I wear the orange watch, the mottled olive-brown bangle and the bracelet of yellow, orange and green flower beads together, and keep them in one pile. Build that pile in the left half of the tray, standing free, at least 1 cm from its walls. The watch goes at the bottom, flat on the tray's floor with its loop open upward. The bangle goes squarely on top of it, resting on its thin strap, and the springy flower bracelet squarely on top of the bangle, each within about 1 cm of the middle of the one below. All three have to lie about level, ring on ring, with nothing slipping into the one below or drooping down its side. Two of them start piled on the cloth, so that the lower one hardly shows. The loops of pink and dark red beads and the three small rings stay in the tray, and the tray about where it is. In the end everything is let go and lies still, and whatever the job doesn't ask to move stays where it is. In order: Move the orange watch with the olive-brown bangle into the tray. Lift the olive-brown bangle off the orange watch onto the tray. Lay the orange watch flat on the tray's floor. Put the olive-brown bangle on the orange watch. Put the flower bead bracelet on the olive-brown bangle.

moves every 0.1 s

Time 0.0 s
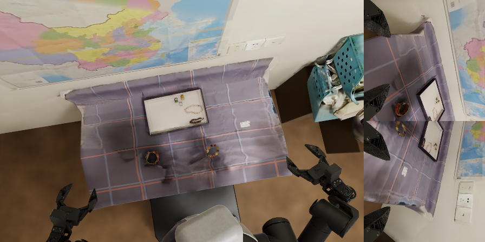C582 R620785265459558571585498552092e603767151 L397786229515558580598505479093e450768126

L507502503500504500500
L514503506500508500500
L529508511499517499500
L540511515499524499500e474488494
L555517521499529498500e467488498
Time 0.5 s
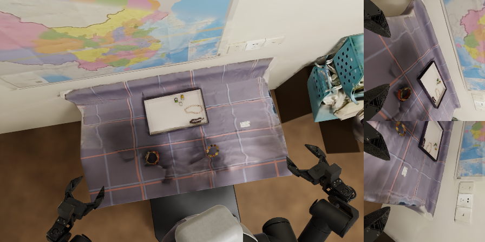C582 R620785265459558571585498552092e603767151 L410788234536558573588505453093e443766126

L564523524498532499500
L571527526497535499500
L571529527496536500500
L569534526496534502500
L567538525496532504500
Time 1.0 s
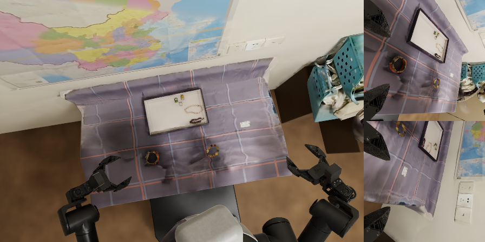C582 R620785265459558571585498552092e603767151 L444803247569562538547502412093e425764139

L559541522496526505500
L550541519496521506500
L537537513497512506500
L527532510498505506500
L517524506498501504500
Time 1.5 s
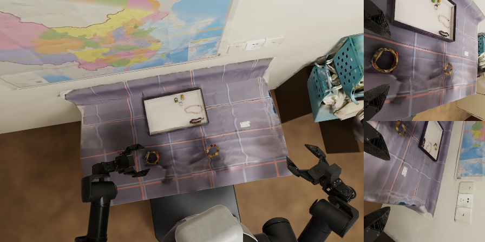C582 R620785265459558571585498552092e603767151 L463821255568571517524500403093e420767157

L512516503
L505508502
L502503501
hold
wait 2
L502508500500504501500
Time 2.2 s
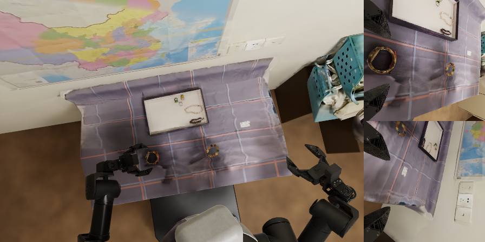C582 R620785265459558571585498552092e603767151 L465824256568572516523500403093e421768159

L503516500500508501500
L502528499500509500500
L500537500500508500500
L500530499499504500500
L501518500
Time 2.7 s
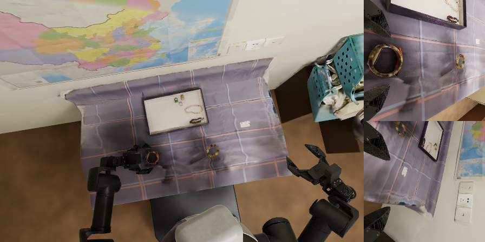C582 R620785265459558571585498552092e603767151 L466837255569572508511500401093e422770166

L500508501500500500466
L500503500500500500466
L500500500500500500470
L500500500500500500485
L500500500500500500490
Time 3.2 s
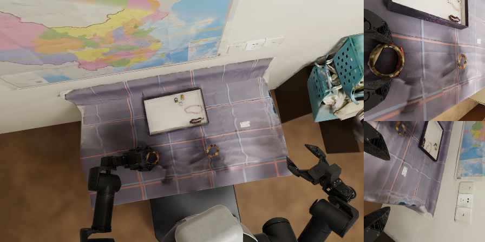C582 R620785265459558571585498552092e603767151 L466839256569572508511500401070e422770166

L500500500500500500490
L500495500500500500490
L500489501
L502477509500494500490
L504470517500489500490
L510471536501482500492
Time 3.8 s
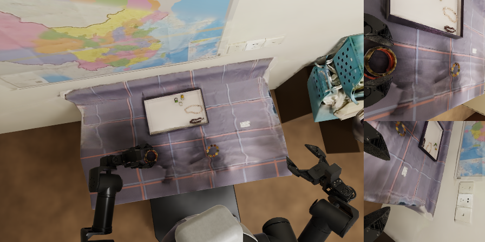C582 R620785265459558571585498552092e603767151 L467831261567573516524499403061e423770165

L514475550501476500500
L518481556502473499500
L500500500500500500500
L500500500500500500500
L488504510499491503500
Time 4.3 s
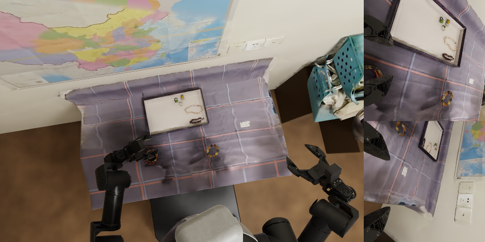C582 R620785265459558571585498552092e603767151 L468827274560574531546500411059e429774168

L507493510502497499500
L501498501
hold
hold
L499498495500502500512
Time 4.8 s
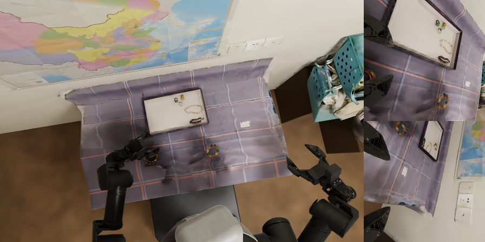C582 R620785265459558571585498552092e603767151 L469826275560573532546501411060e430774168

L498495489500505499512
L494493475500509499522
L491492465500512500516
L490496463499513500521
L491500466500513500514
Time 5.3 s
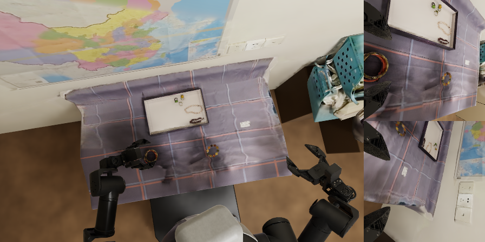C582 R620785265459558571585498552092e603767151 L467823261567572520528501404087e424771162

L493503476500510500509
L494504483499507500500
L497502492499503500500
L498502496
L499501498
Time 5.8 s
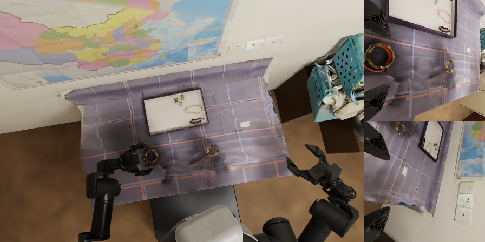C582 R620785265459558571585498552092e603767151 L466824256568572514520500402093e421769161

hold
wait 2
L496508500500509500500
L493515501500517500500
L492529502499518500500
L496538501499518500500
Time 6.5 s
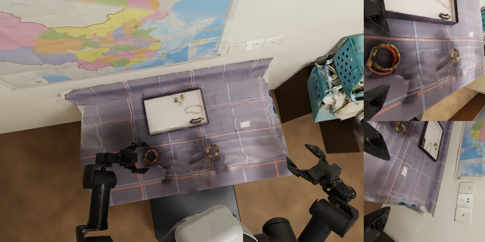C582 R620785265459558571585498552092e603767151 L463831255570572499498501400093e420768170

L499531500499510500500
L501519502
L501509501500500500466e496497505
L501504500500500500466e494495503
L499502499500501501470
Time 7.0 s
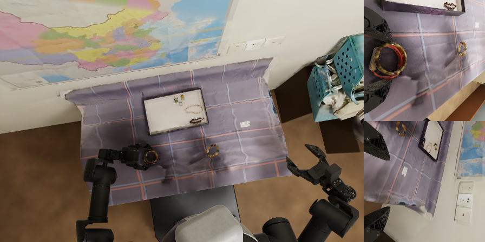C582 R620785265459558571585498552092e603767151 L463838255570572495493500400072e420768176

L500501499500501500485
L501501500500500500490
L501501500499500500490
L500500500500500500490
hold
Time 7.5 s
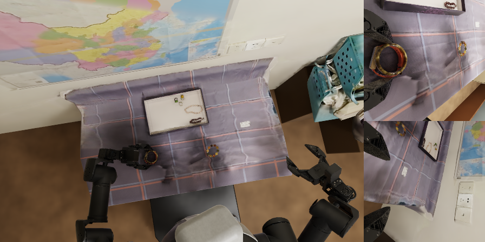C582 R620785265459558571585498552092e603767151 L463838255570572495492500400069e420767176

hold
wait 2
L500494500
L500489500
L503477510500494500490
L505469518500487500490
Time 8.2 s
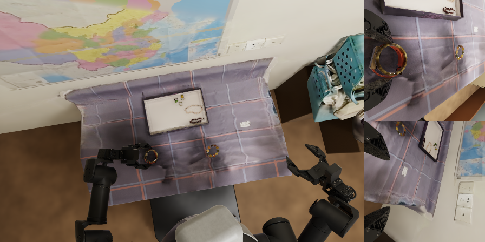C582 R620785265459558571585498552092e603767151 L464833258570572499499499400069e420768175

L511469537501478500490
L515475550501472500490
L521482555502468499490
L521488556502466499490
L519493545501470498490
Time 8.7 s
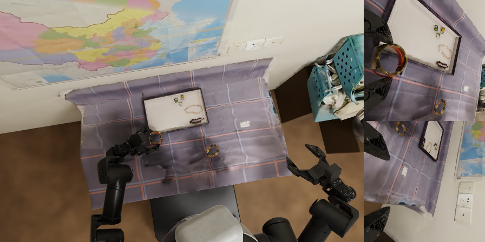C582 R620785265459558571585498552092e603767151 L470826283559573536552500415070e430774175

L517495538501474498490
L513498526501483499490
L512497517501492499490
L504498509501496500490
L502498503
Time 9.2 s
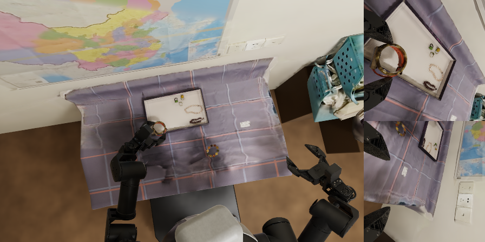C582 R620785265459558571585498552092e603767151 L474826292549572549570500429070e442778178

L501498500
L501498501e496498502
L501498501
hold
hold
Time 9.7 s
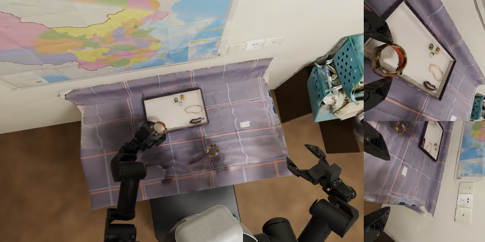C582 R620785265459558571585498552092e603767151 L474826292549572549571500429070e441778178

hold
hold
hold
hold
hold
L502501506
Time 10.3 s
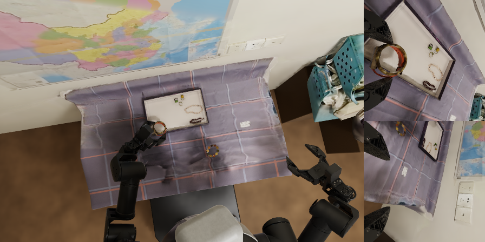C582 R620785265459558571585498552092e603767151 L474825293549572549570500429070e441778179

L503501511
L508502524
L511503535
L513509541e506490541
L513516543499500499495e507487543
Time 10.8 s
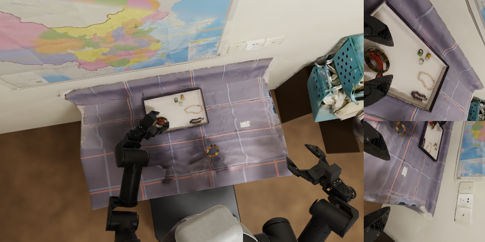C582 R620785265459558571585498552092e603767151 L479828308550571550571500429060e444775192

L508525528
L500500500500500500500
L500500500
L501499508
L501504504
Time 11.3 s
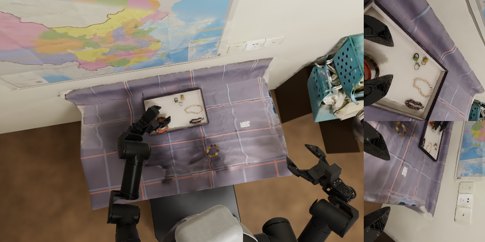C582 R620785265459558571585498552092e603767151 L480830313550571550570500429059e445773198

L500502499
L500502499
L500502499
L500498499
L500494499
L500485498499491501509
L498478496497482503509
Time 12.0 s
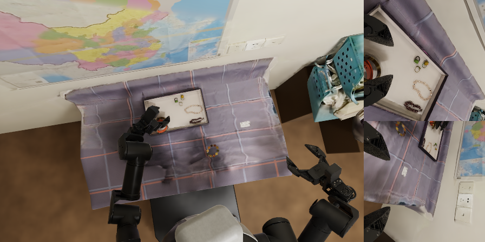C582 R620785265459558571585498552092e603767151 L478827313543574552577500436062e448774197

L501477485496473503518e525510490
L499481477495467503514e539511488
L502490473493468501521
L503495478493468499515
L500498485495475499513
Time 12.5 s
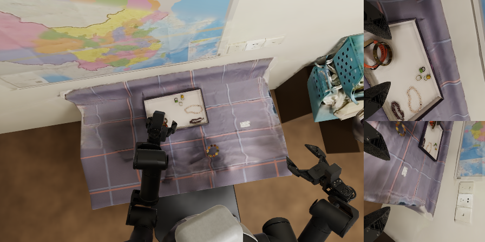C582 R620785265459558571585498552092e603767151 L478822304512580559598499481088e463777194

L491499487494476501507
L492497489495483501500
L492496491496488501500
L493496495498493500500
L495500499
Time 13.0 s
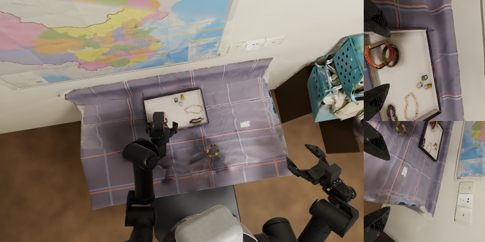C582 R620785265459558571585498552092e603767151 L477821301501583556600500499093e462777196

L498501500
hold
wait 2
L496504502494501500500
L494507504488502501500
L488509507482501502495
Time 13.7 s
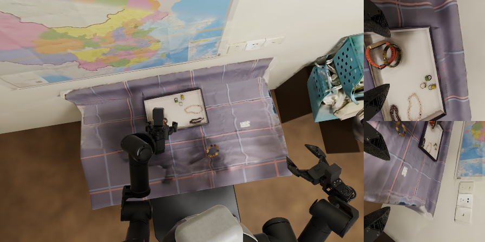C582 R620785265459558571585498552092e603767151 L476823301503589546600499497092e457772204

L489514506477502502495
L491516505480503502491
L493515503484502503493
L497517500491501502493
L501515501e487489507
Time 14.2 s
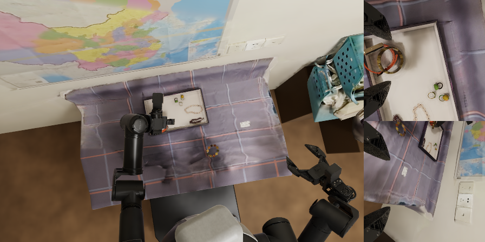C582 R620785265459558571585498552092e603767151 L475831303503598521600498495083e452757223

L499513499e484495500
L492512498500501503500
L497506499500501501470
L499502500500501501470
L500500500500501500476
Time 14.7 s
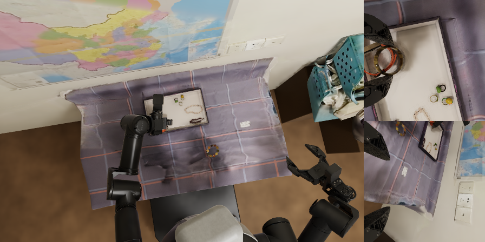C582 R620785265459558571585498552092e603767151 L474835302502598521600499494061e448756223

L500500500500500500490e494497501
L499500500500500501490e494497501
L496501500500501502490
hold
hold
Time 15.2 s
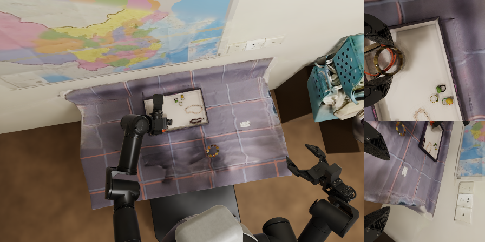C582 R620785265459558571585498552092e603767151 L473835302501598521600500493062e447755223

hold
hold
hold
hold
hold
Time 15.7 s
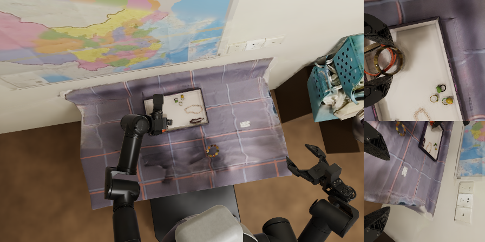C582 R620785265459558571585498552092e603767151 L473835302502598521600500493062e447755223

L500495501
L500490501
L500480500503500499490
L502472498506500499490
L499471482514500498490e468529456
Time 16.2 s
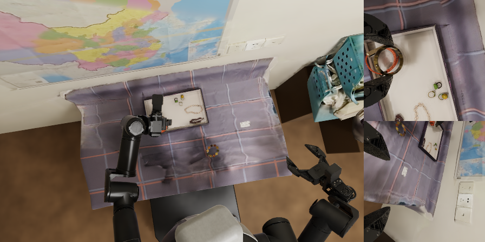C582 R620785265459558571585498552092e603767151 L473825302502596528600500494062e444758217

L497472468521501497490e452536431
L492486449526502500490
L496494442529503499490
L498507439530503497490e459508375
L499517438528503497490
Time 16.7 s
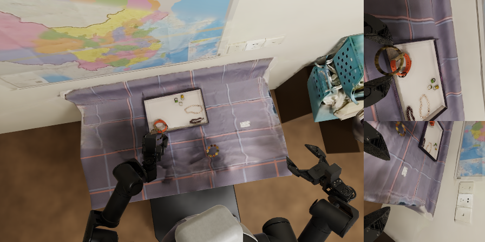C582 R620785265459558571585498552092e603767151 L469820283504570571600501494062e423770172

L503534446521504498490
L506548454515504498490
L503546471507502499490
L502541481
L502521496e513507494
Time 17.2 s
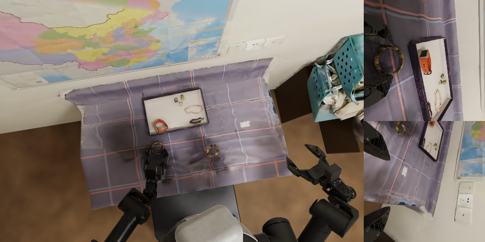C582 R620785265459558571585498552092e603767151 L469837269508554584599501490062e422766148

L501514498e511506495
L500506499500499499520
L499502500500499500520
L499501499500500500517
L500500500500500500507
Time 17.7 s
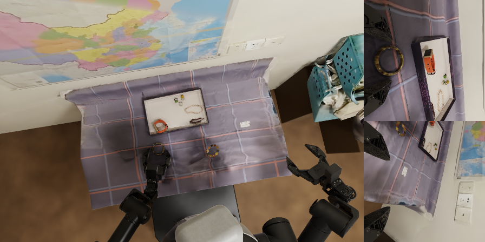C582 R620785265459558571585498552092e603767151 L470839269508554584600500490080e424768147

hold
hold
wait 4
L500494500
L500488500
L500472502498498500500
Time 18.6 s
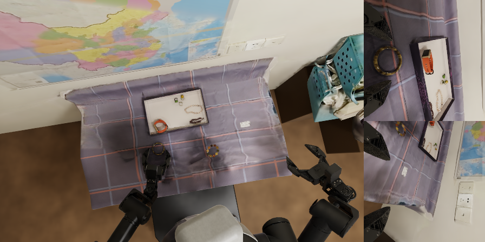C582 R620785265459558571585498552092e603767151 L469837268507556583600500491081e425768148

L500461504496496501500
L503450524492491502505
L504449540487485503506
L507453559487482502509e578543582
L507469564485480501506e591528598
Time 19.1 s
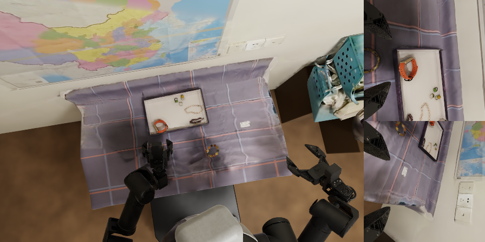C582 R620785265459558571585498552092e603767151 L469820281484574565599508514087e441778169

L507487554483480498507
L508496545484482497500
L505504528489488498500
L505505517495494498500e500490527
L500505507498498500500e493495511
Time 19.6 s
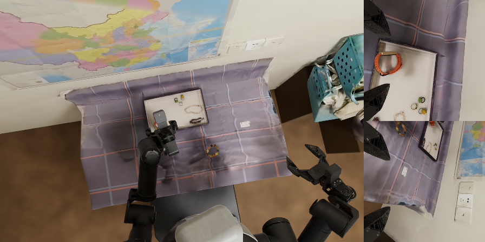C582 R620785265459558571585498552092e603767151 L471820296474586544593510535092e462776197

L499502503
hold
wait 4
L500506500499498500500
L500513500499496500500
L501521499498494501493
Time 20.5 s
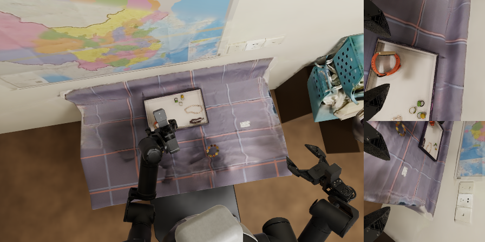C582 R620785265459558571585498552092e603767151 L470823297471586542592511538092e461776198

L502525498496492501493e496498505
L503528497496493500487e492497505
L499526499498496502490
L500520499499498501494
L501514499
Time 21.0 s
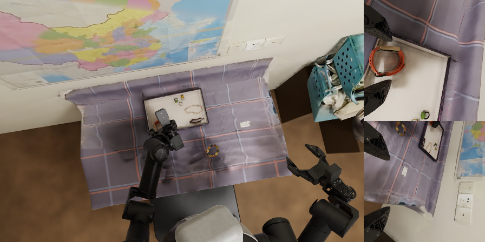C582 R620785265459558571585498552092e603767151 L471835297467587536588514546079e460775200

L500507500500500500469e488498503
L500503499500500500470e485497504
L497500500500500502475
L499500500500500501490
L500500500500500500490
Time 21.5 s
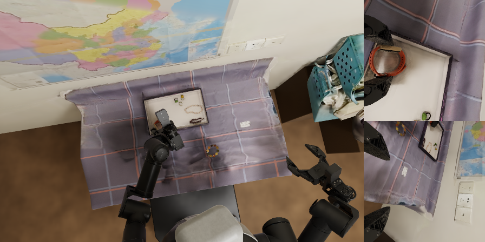C582 R620785265459558571585498552092e603767151 L471836297467587536588514546059e456775200

L500500500500500500490
hold
L500494500501501500490
L500489500502502501490
L501477504512511501490
L503469507520519502490e456504471
L504476511525523502490e447500466
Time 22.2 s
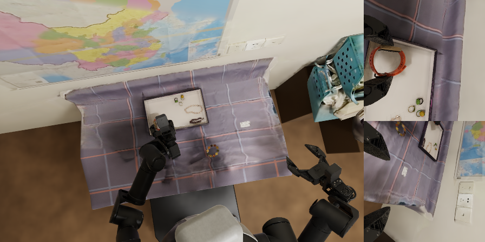C582 R620785265459558571585498552092e603767151 L472826301475577559595507531059e446775193

L509485517527525500490
L507499509519518499490
L504507503511511499490
L503507500505505499490
L499505498
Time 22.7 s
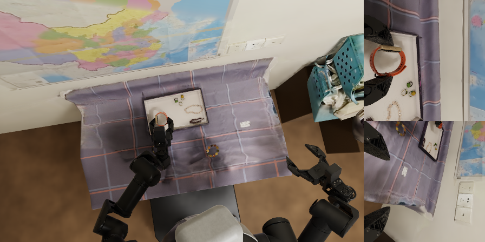C582 R620785265459558571585498552092e603767151 L474825306492558581600500510059e433774184

L501501499
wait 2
L503501505
L506501511
L509510521
L511519526
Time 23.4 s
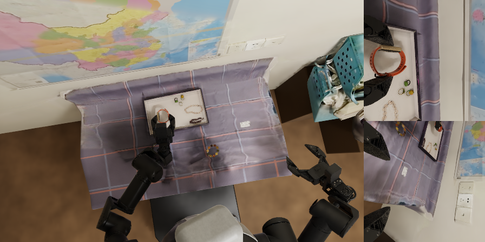C582 R620785265459558571585498552092e603767151 L477828311492558581600500509059e436774187

L508526517
L504526507
L500521500
L500513499
L501505500500500500519
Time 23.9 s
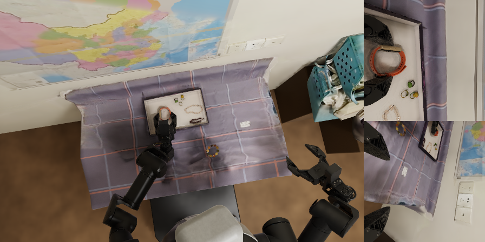C582 R620785265459558571585498552092e603767151 L478837314492558581600500510060e441775191

L501503500500500500519
L501501500500500500515
L501501500500500500506
hold
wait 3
L500492500
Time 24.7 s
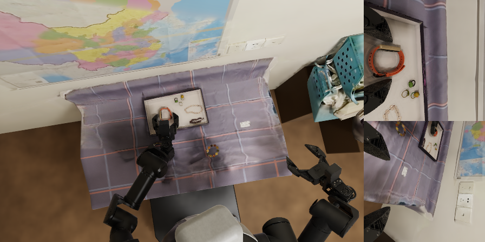C582 R620785265459558571585498552092e603767151 L478837314492558581600500510076e441775190

L500484500
L497471488499501500500
L493462476498502500500
L488470454495504500508
L486481436492506499508
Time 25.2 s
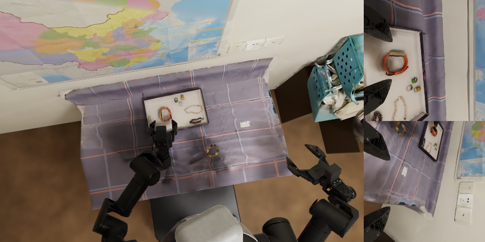C582 R620785265459558571585498552092e603767151 L476825300496564577600500505079e431773183

L484495430489508500511e467490454
L484500433489508501508e472488457
L486505445490507500509
L487510455490507501506
L491510472494504501500
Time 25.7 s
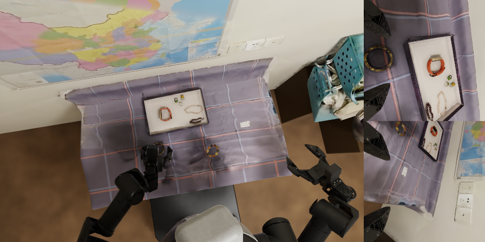C582 R620785265459558571585498552092e603767151 L470828271506577563600500492092e418766167

L495509484497502501500
L499505493
L499501498
hold
hold
L500505499500500500494
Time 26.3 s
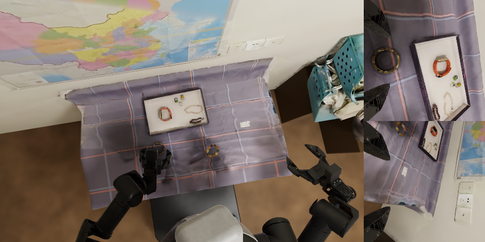C582 R620785265459558571585498552092e603767151 L470830268506578562600500491092e416765165

L500511500500500500494
L500520498500500500489
L501524498499500500491
L501520497499500500494
L501512499
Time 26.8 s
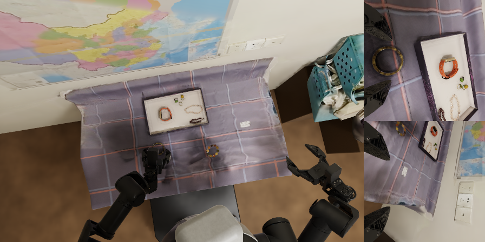C582 R620785265459558571585498552092e603767151 L470838269506578562600500490081e418767165

L500506499500500500470
L501504498499500500471
L500501499500500500476
L500501500500500500490
L500501500500500500491
L500501499500500500491
L500494499
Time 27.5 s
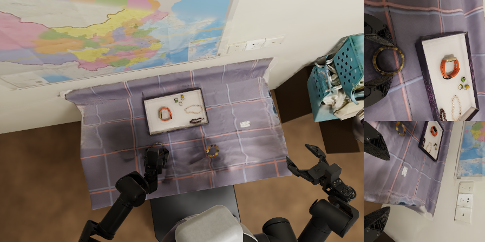C582 R620785265459558571585498552092e603767151 L470839268506579562600500490061e418767165

L500488500
L501472509
L501461517
L505460537
L507468549
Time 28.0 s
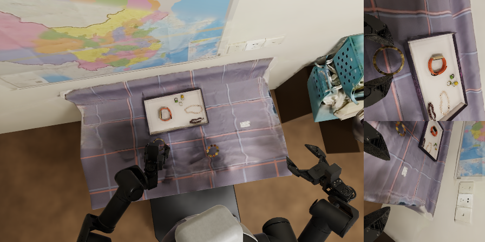C582 R620785265459558571585498552092e603767151 L472827275506579561599500490061e419767172

L507482549
L506492543e522508534
L506500527e518506521
L505500518
L500499510
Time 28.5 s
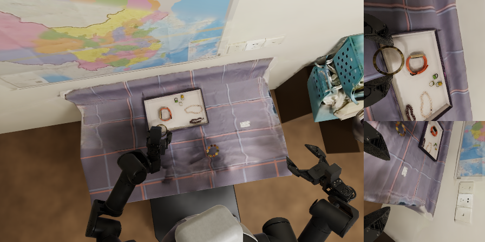C582 R620785265459558571585498552092e603767151 L474825290506579562600500490061e427770185

L500499504
hold
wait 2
L502499507
L503499512
L506500525
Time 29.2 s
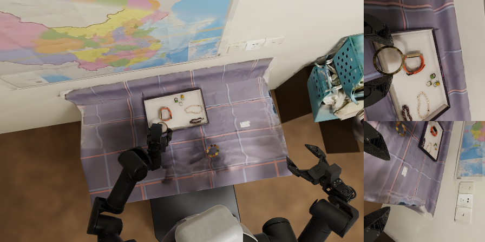C582 R620785265459558571585498552092e603767151 L475825294506579562600500490061e429770189

L508501535
L509503540
L509507540
L507514528
L505518517
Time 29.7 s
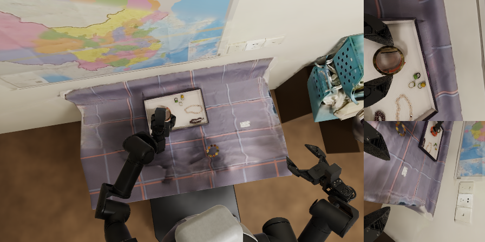C582 R620785265459558571585498552092e603767151 L479829311506578562600500490061e436768202

L502517506
L500510502
L500504501500500500520
L500502500500500500520
L500501500500500500516
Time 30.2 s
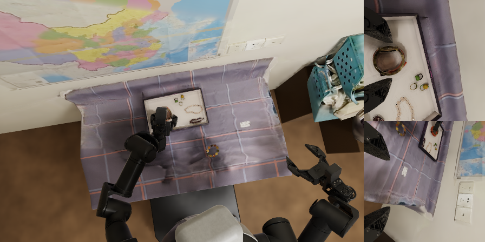C582 R620785265459558571585498552092e603767151 L479833312506579562600500490076e437768203

L500500500500500500507
hold
hold
hold
L501493500
L501486500
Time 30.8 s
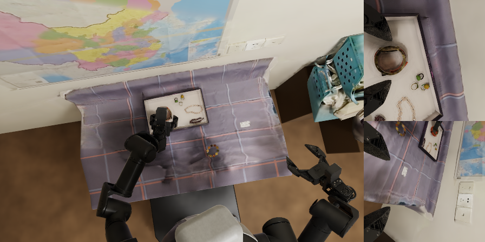C582 R620785265459558571585498552092e603767151 L479832311506579561600500490080e437768202

L515479491
L528478481
L547485467501505498500
L553490460501509498500
L556495456501513499506
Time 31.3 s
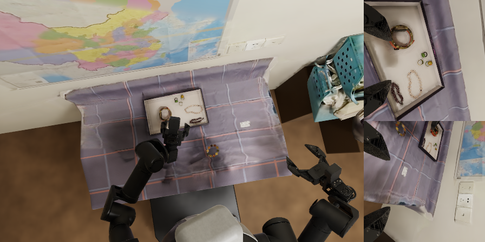C582 R620785265459558571585498552092e603767151 L497824298511578562599500483081e440772197

L558497455502515499506
L557500455502517500508
L557502454502519499505
L554504457502518499506
L550506459502517499500e506505491
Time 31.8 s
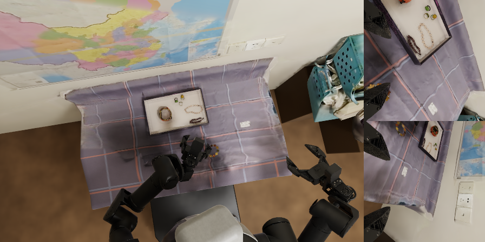C582 R620785265459558571585498552092e603767151 L524825278530575559589501455090e442775192

L542508465501514499500e506504494
L535509470500512499500
L523508482501508499500
L513506489501504500500
L504505495
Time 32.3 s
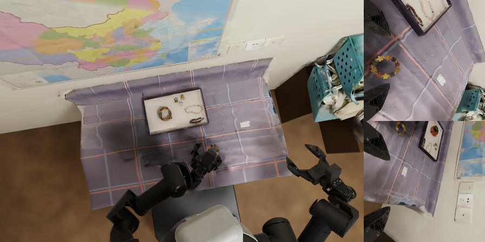C582 R620785265459558571585498552092e603767151 L537829267539574555581500442092e444776191

L502502498
hold
hold
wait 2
L498502502500500500474
L496504504500500500474
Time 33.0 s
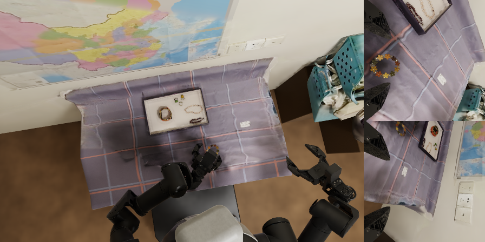C582 R620785265459558571585498552092e603767151 L537829267539574555581500442082e444776191

L494512505500501500460
L494517506500501500463
L495519503500501501465
L498517501500501500477
L499512499499501500488
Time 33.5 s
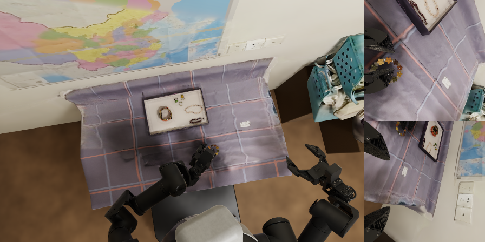C582 R620785265459558571585498552092e603767151 L536837269540574554580500440031e442775191

L498509499
L500503501500500500485
L500502500500500500486
L501500500500500500482
L500500500500500500489
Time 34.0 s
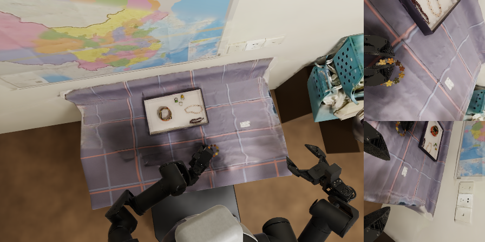C582 R620785265459558571585498552092e603767151 L535838269540574554580500440013e442775191

L500500500500500500494
hold
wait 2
L499493500
L499486500
L490471506499498496490
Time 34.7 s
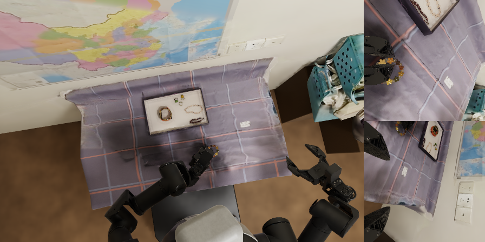C582 R620785265459558571585498552092e603767151 L535835268541575553580499440011e440775191

L479460511497496494490
L457461521495492491504
L445466525493491487500
L431477529492489486500
L429482530493488485500e469488481
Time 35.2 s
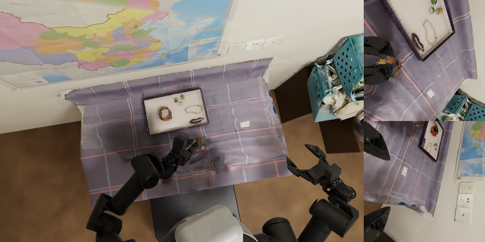C582 R620785265459558571585498552092e603767151 L513819277550571549584474452011e426769188

L427490529493488485500e474489481
L428494527492489485500
L429498527494491489500
L432500526496492491500
L445501522498495495500
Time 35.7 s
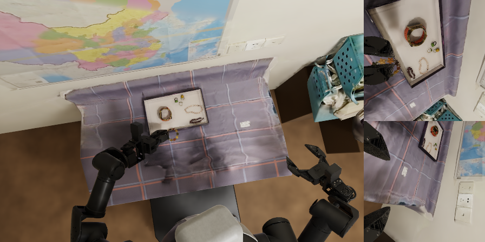C582 R620785265459558571585498552092e603767151 L481818288559564549581451468011e415762183

L453502518499497499500e492492505
L471500513e497496504
L481499510
L492498505
L496500502
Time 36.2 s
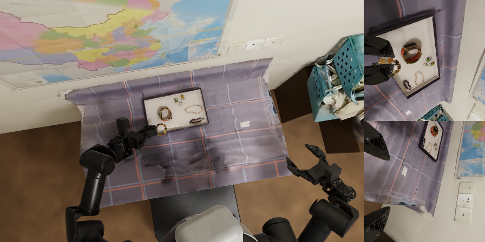C582 R620785265459558571585498552092e603767151 L469818293558564550581450470011e413759185

hold
hold
hold
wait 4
L502500507
L504500514
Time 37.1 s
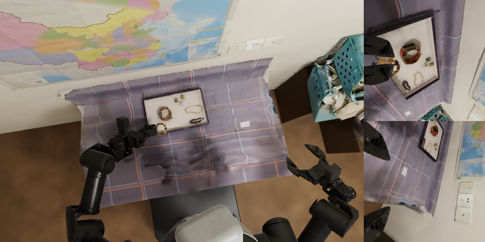C582 R620785265459558571585498552092e603767151 L469818295558564550581450470011e414759188

L511501529
L514503539
L516508540
L514515537
L509519521
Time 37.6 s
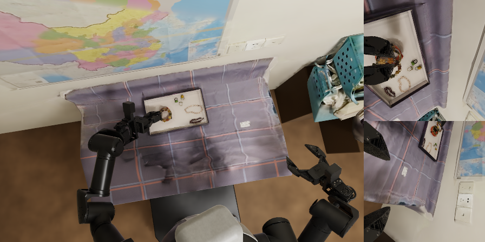C582 R620785265459558571585498552092e603767151 L475823312558564550581450469011e422759203

L505517508
L501514500
L501509499
L500506500504500508500
L498506500506500517500e504510489
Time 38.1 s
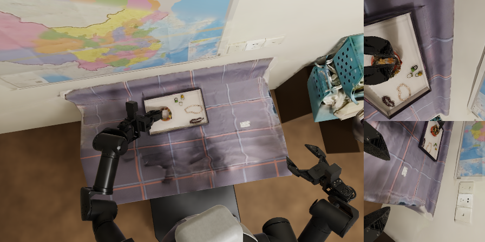C582 R620785265459558571585498552092e603767151 L473828314552568552586459469011e425760204

L503503498509501522500e506512488
L504500499510501525500
L506501497509501523500
L506502497507501519500
L506502496503501510500
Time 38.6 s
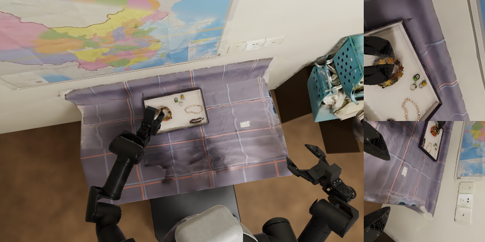C582 R620785265459558571585498552092e603767151 L473829314524574563594499466011e427764200

L505502496
L501502498
L501501499
hold
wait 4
L500501499500500500514
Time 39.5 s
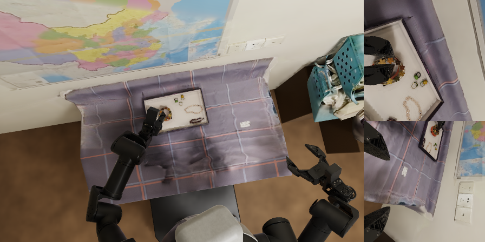C582 R620785265459558571585498552092e603767151 L474829314523574563594500465012e428765200

L500500499500500500512
L500499500500500500509
L500497501
L500490501
L499483501
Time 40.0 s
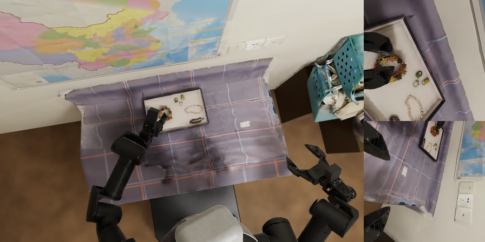C582 R620785265459558571585498552092e603767151 L474828313523575562594500465022e427765199

L493467490
L488457478
L484464469502500500520
L483474465502500500520
L486487471500500500534
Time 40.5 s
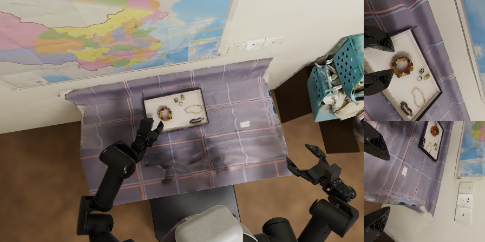C582 R620785265459558571585498552092e603767151 L469813299524574563593500465040e420764190

L490491483500500500524e494501483
L495496493500499500516e499502491
L498498498501499499506
L500498500
hold
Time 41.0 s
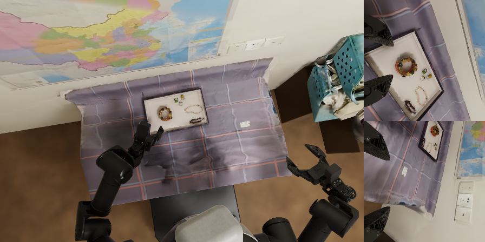C582 R620785265459558571585498552092e603767151 L467812296524574563594500465060e418764186

L499498501
L499498501
hold
hold
hold
hold
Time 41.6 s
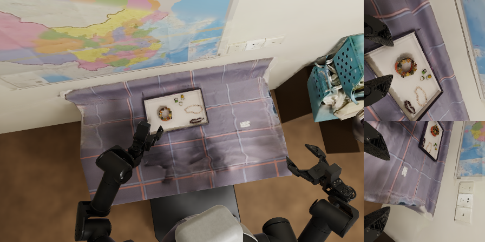C582 R620785265459558571585498552092e603767151 L467812296524574563594500465060e418764186

hold
hold
hold
hold
hold
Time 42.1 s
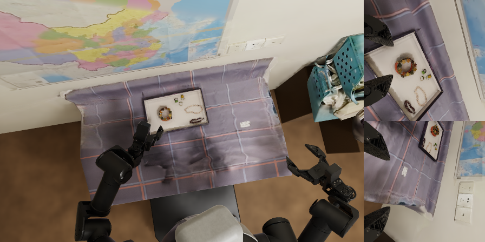C582 R620785265459558571585498552092e603767151 L467812296524574563594500465060e418764186

hold
hold
hold
hold
hold
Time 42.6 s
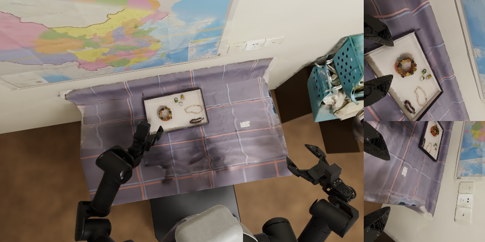C582 R620785265459558571585498552092e603767151 L467812296524574563594500465060e418764186

done
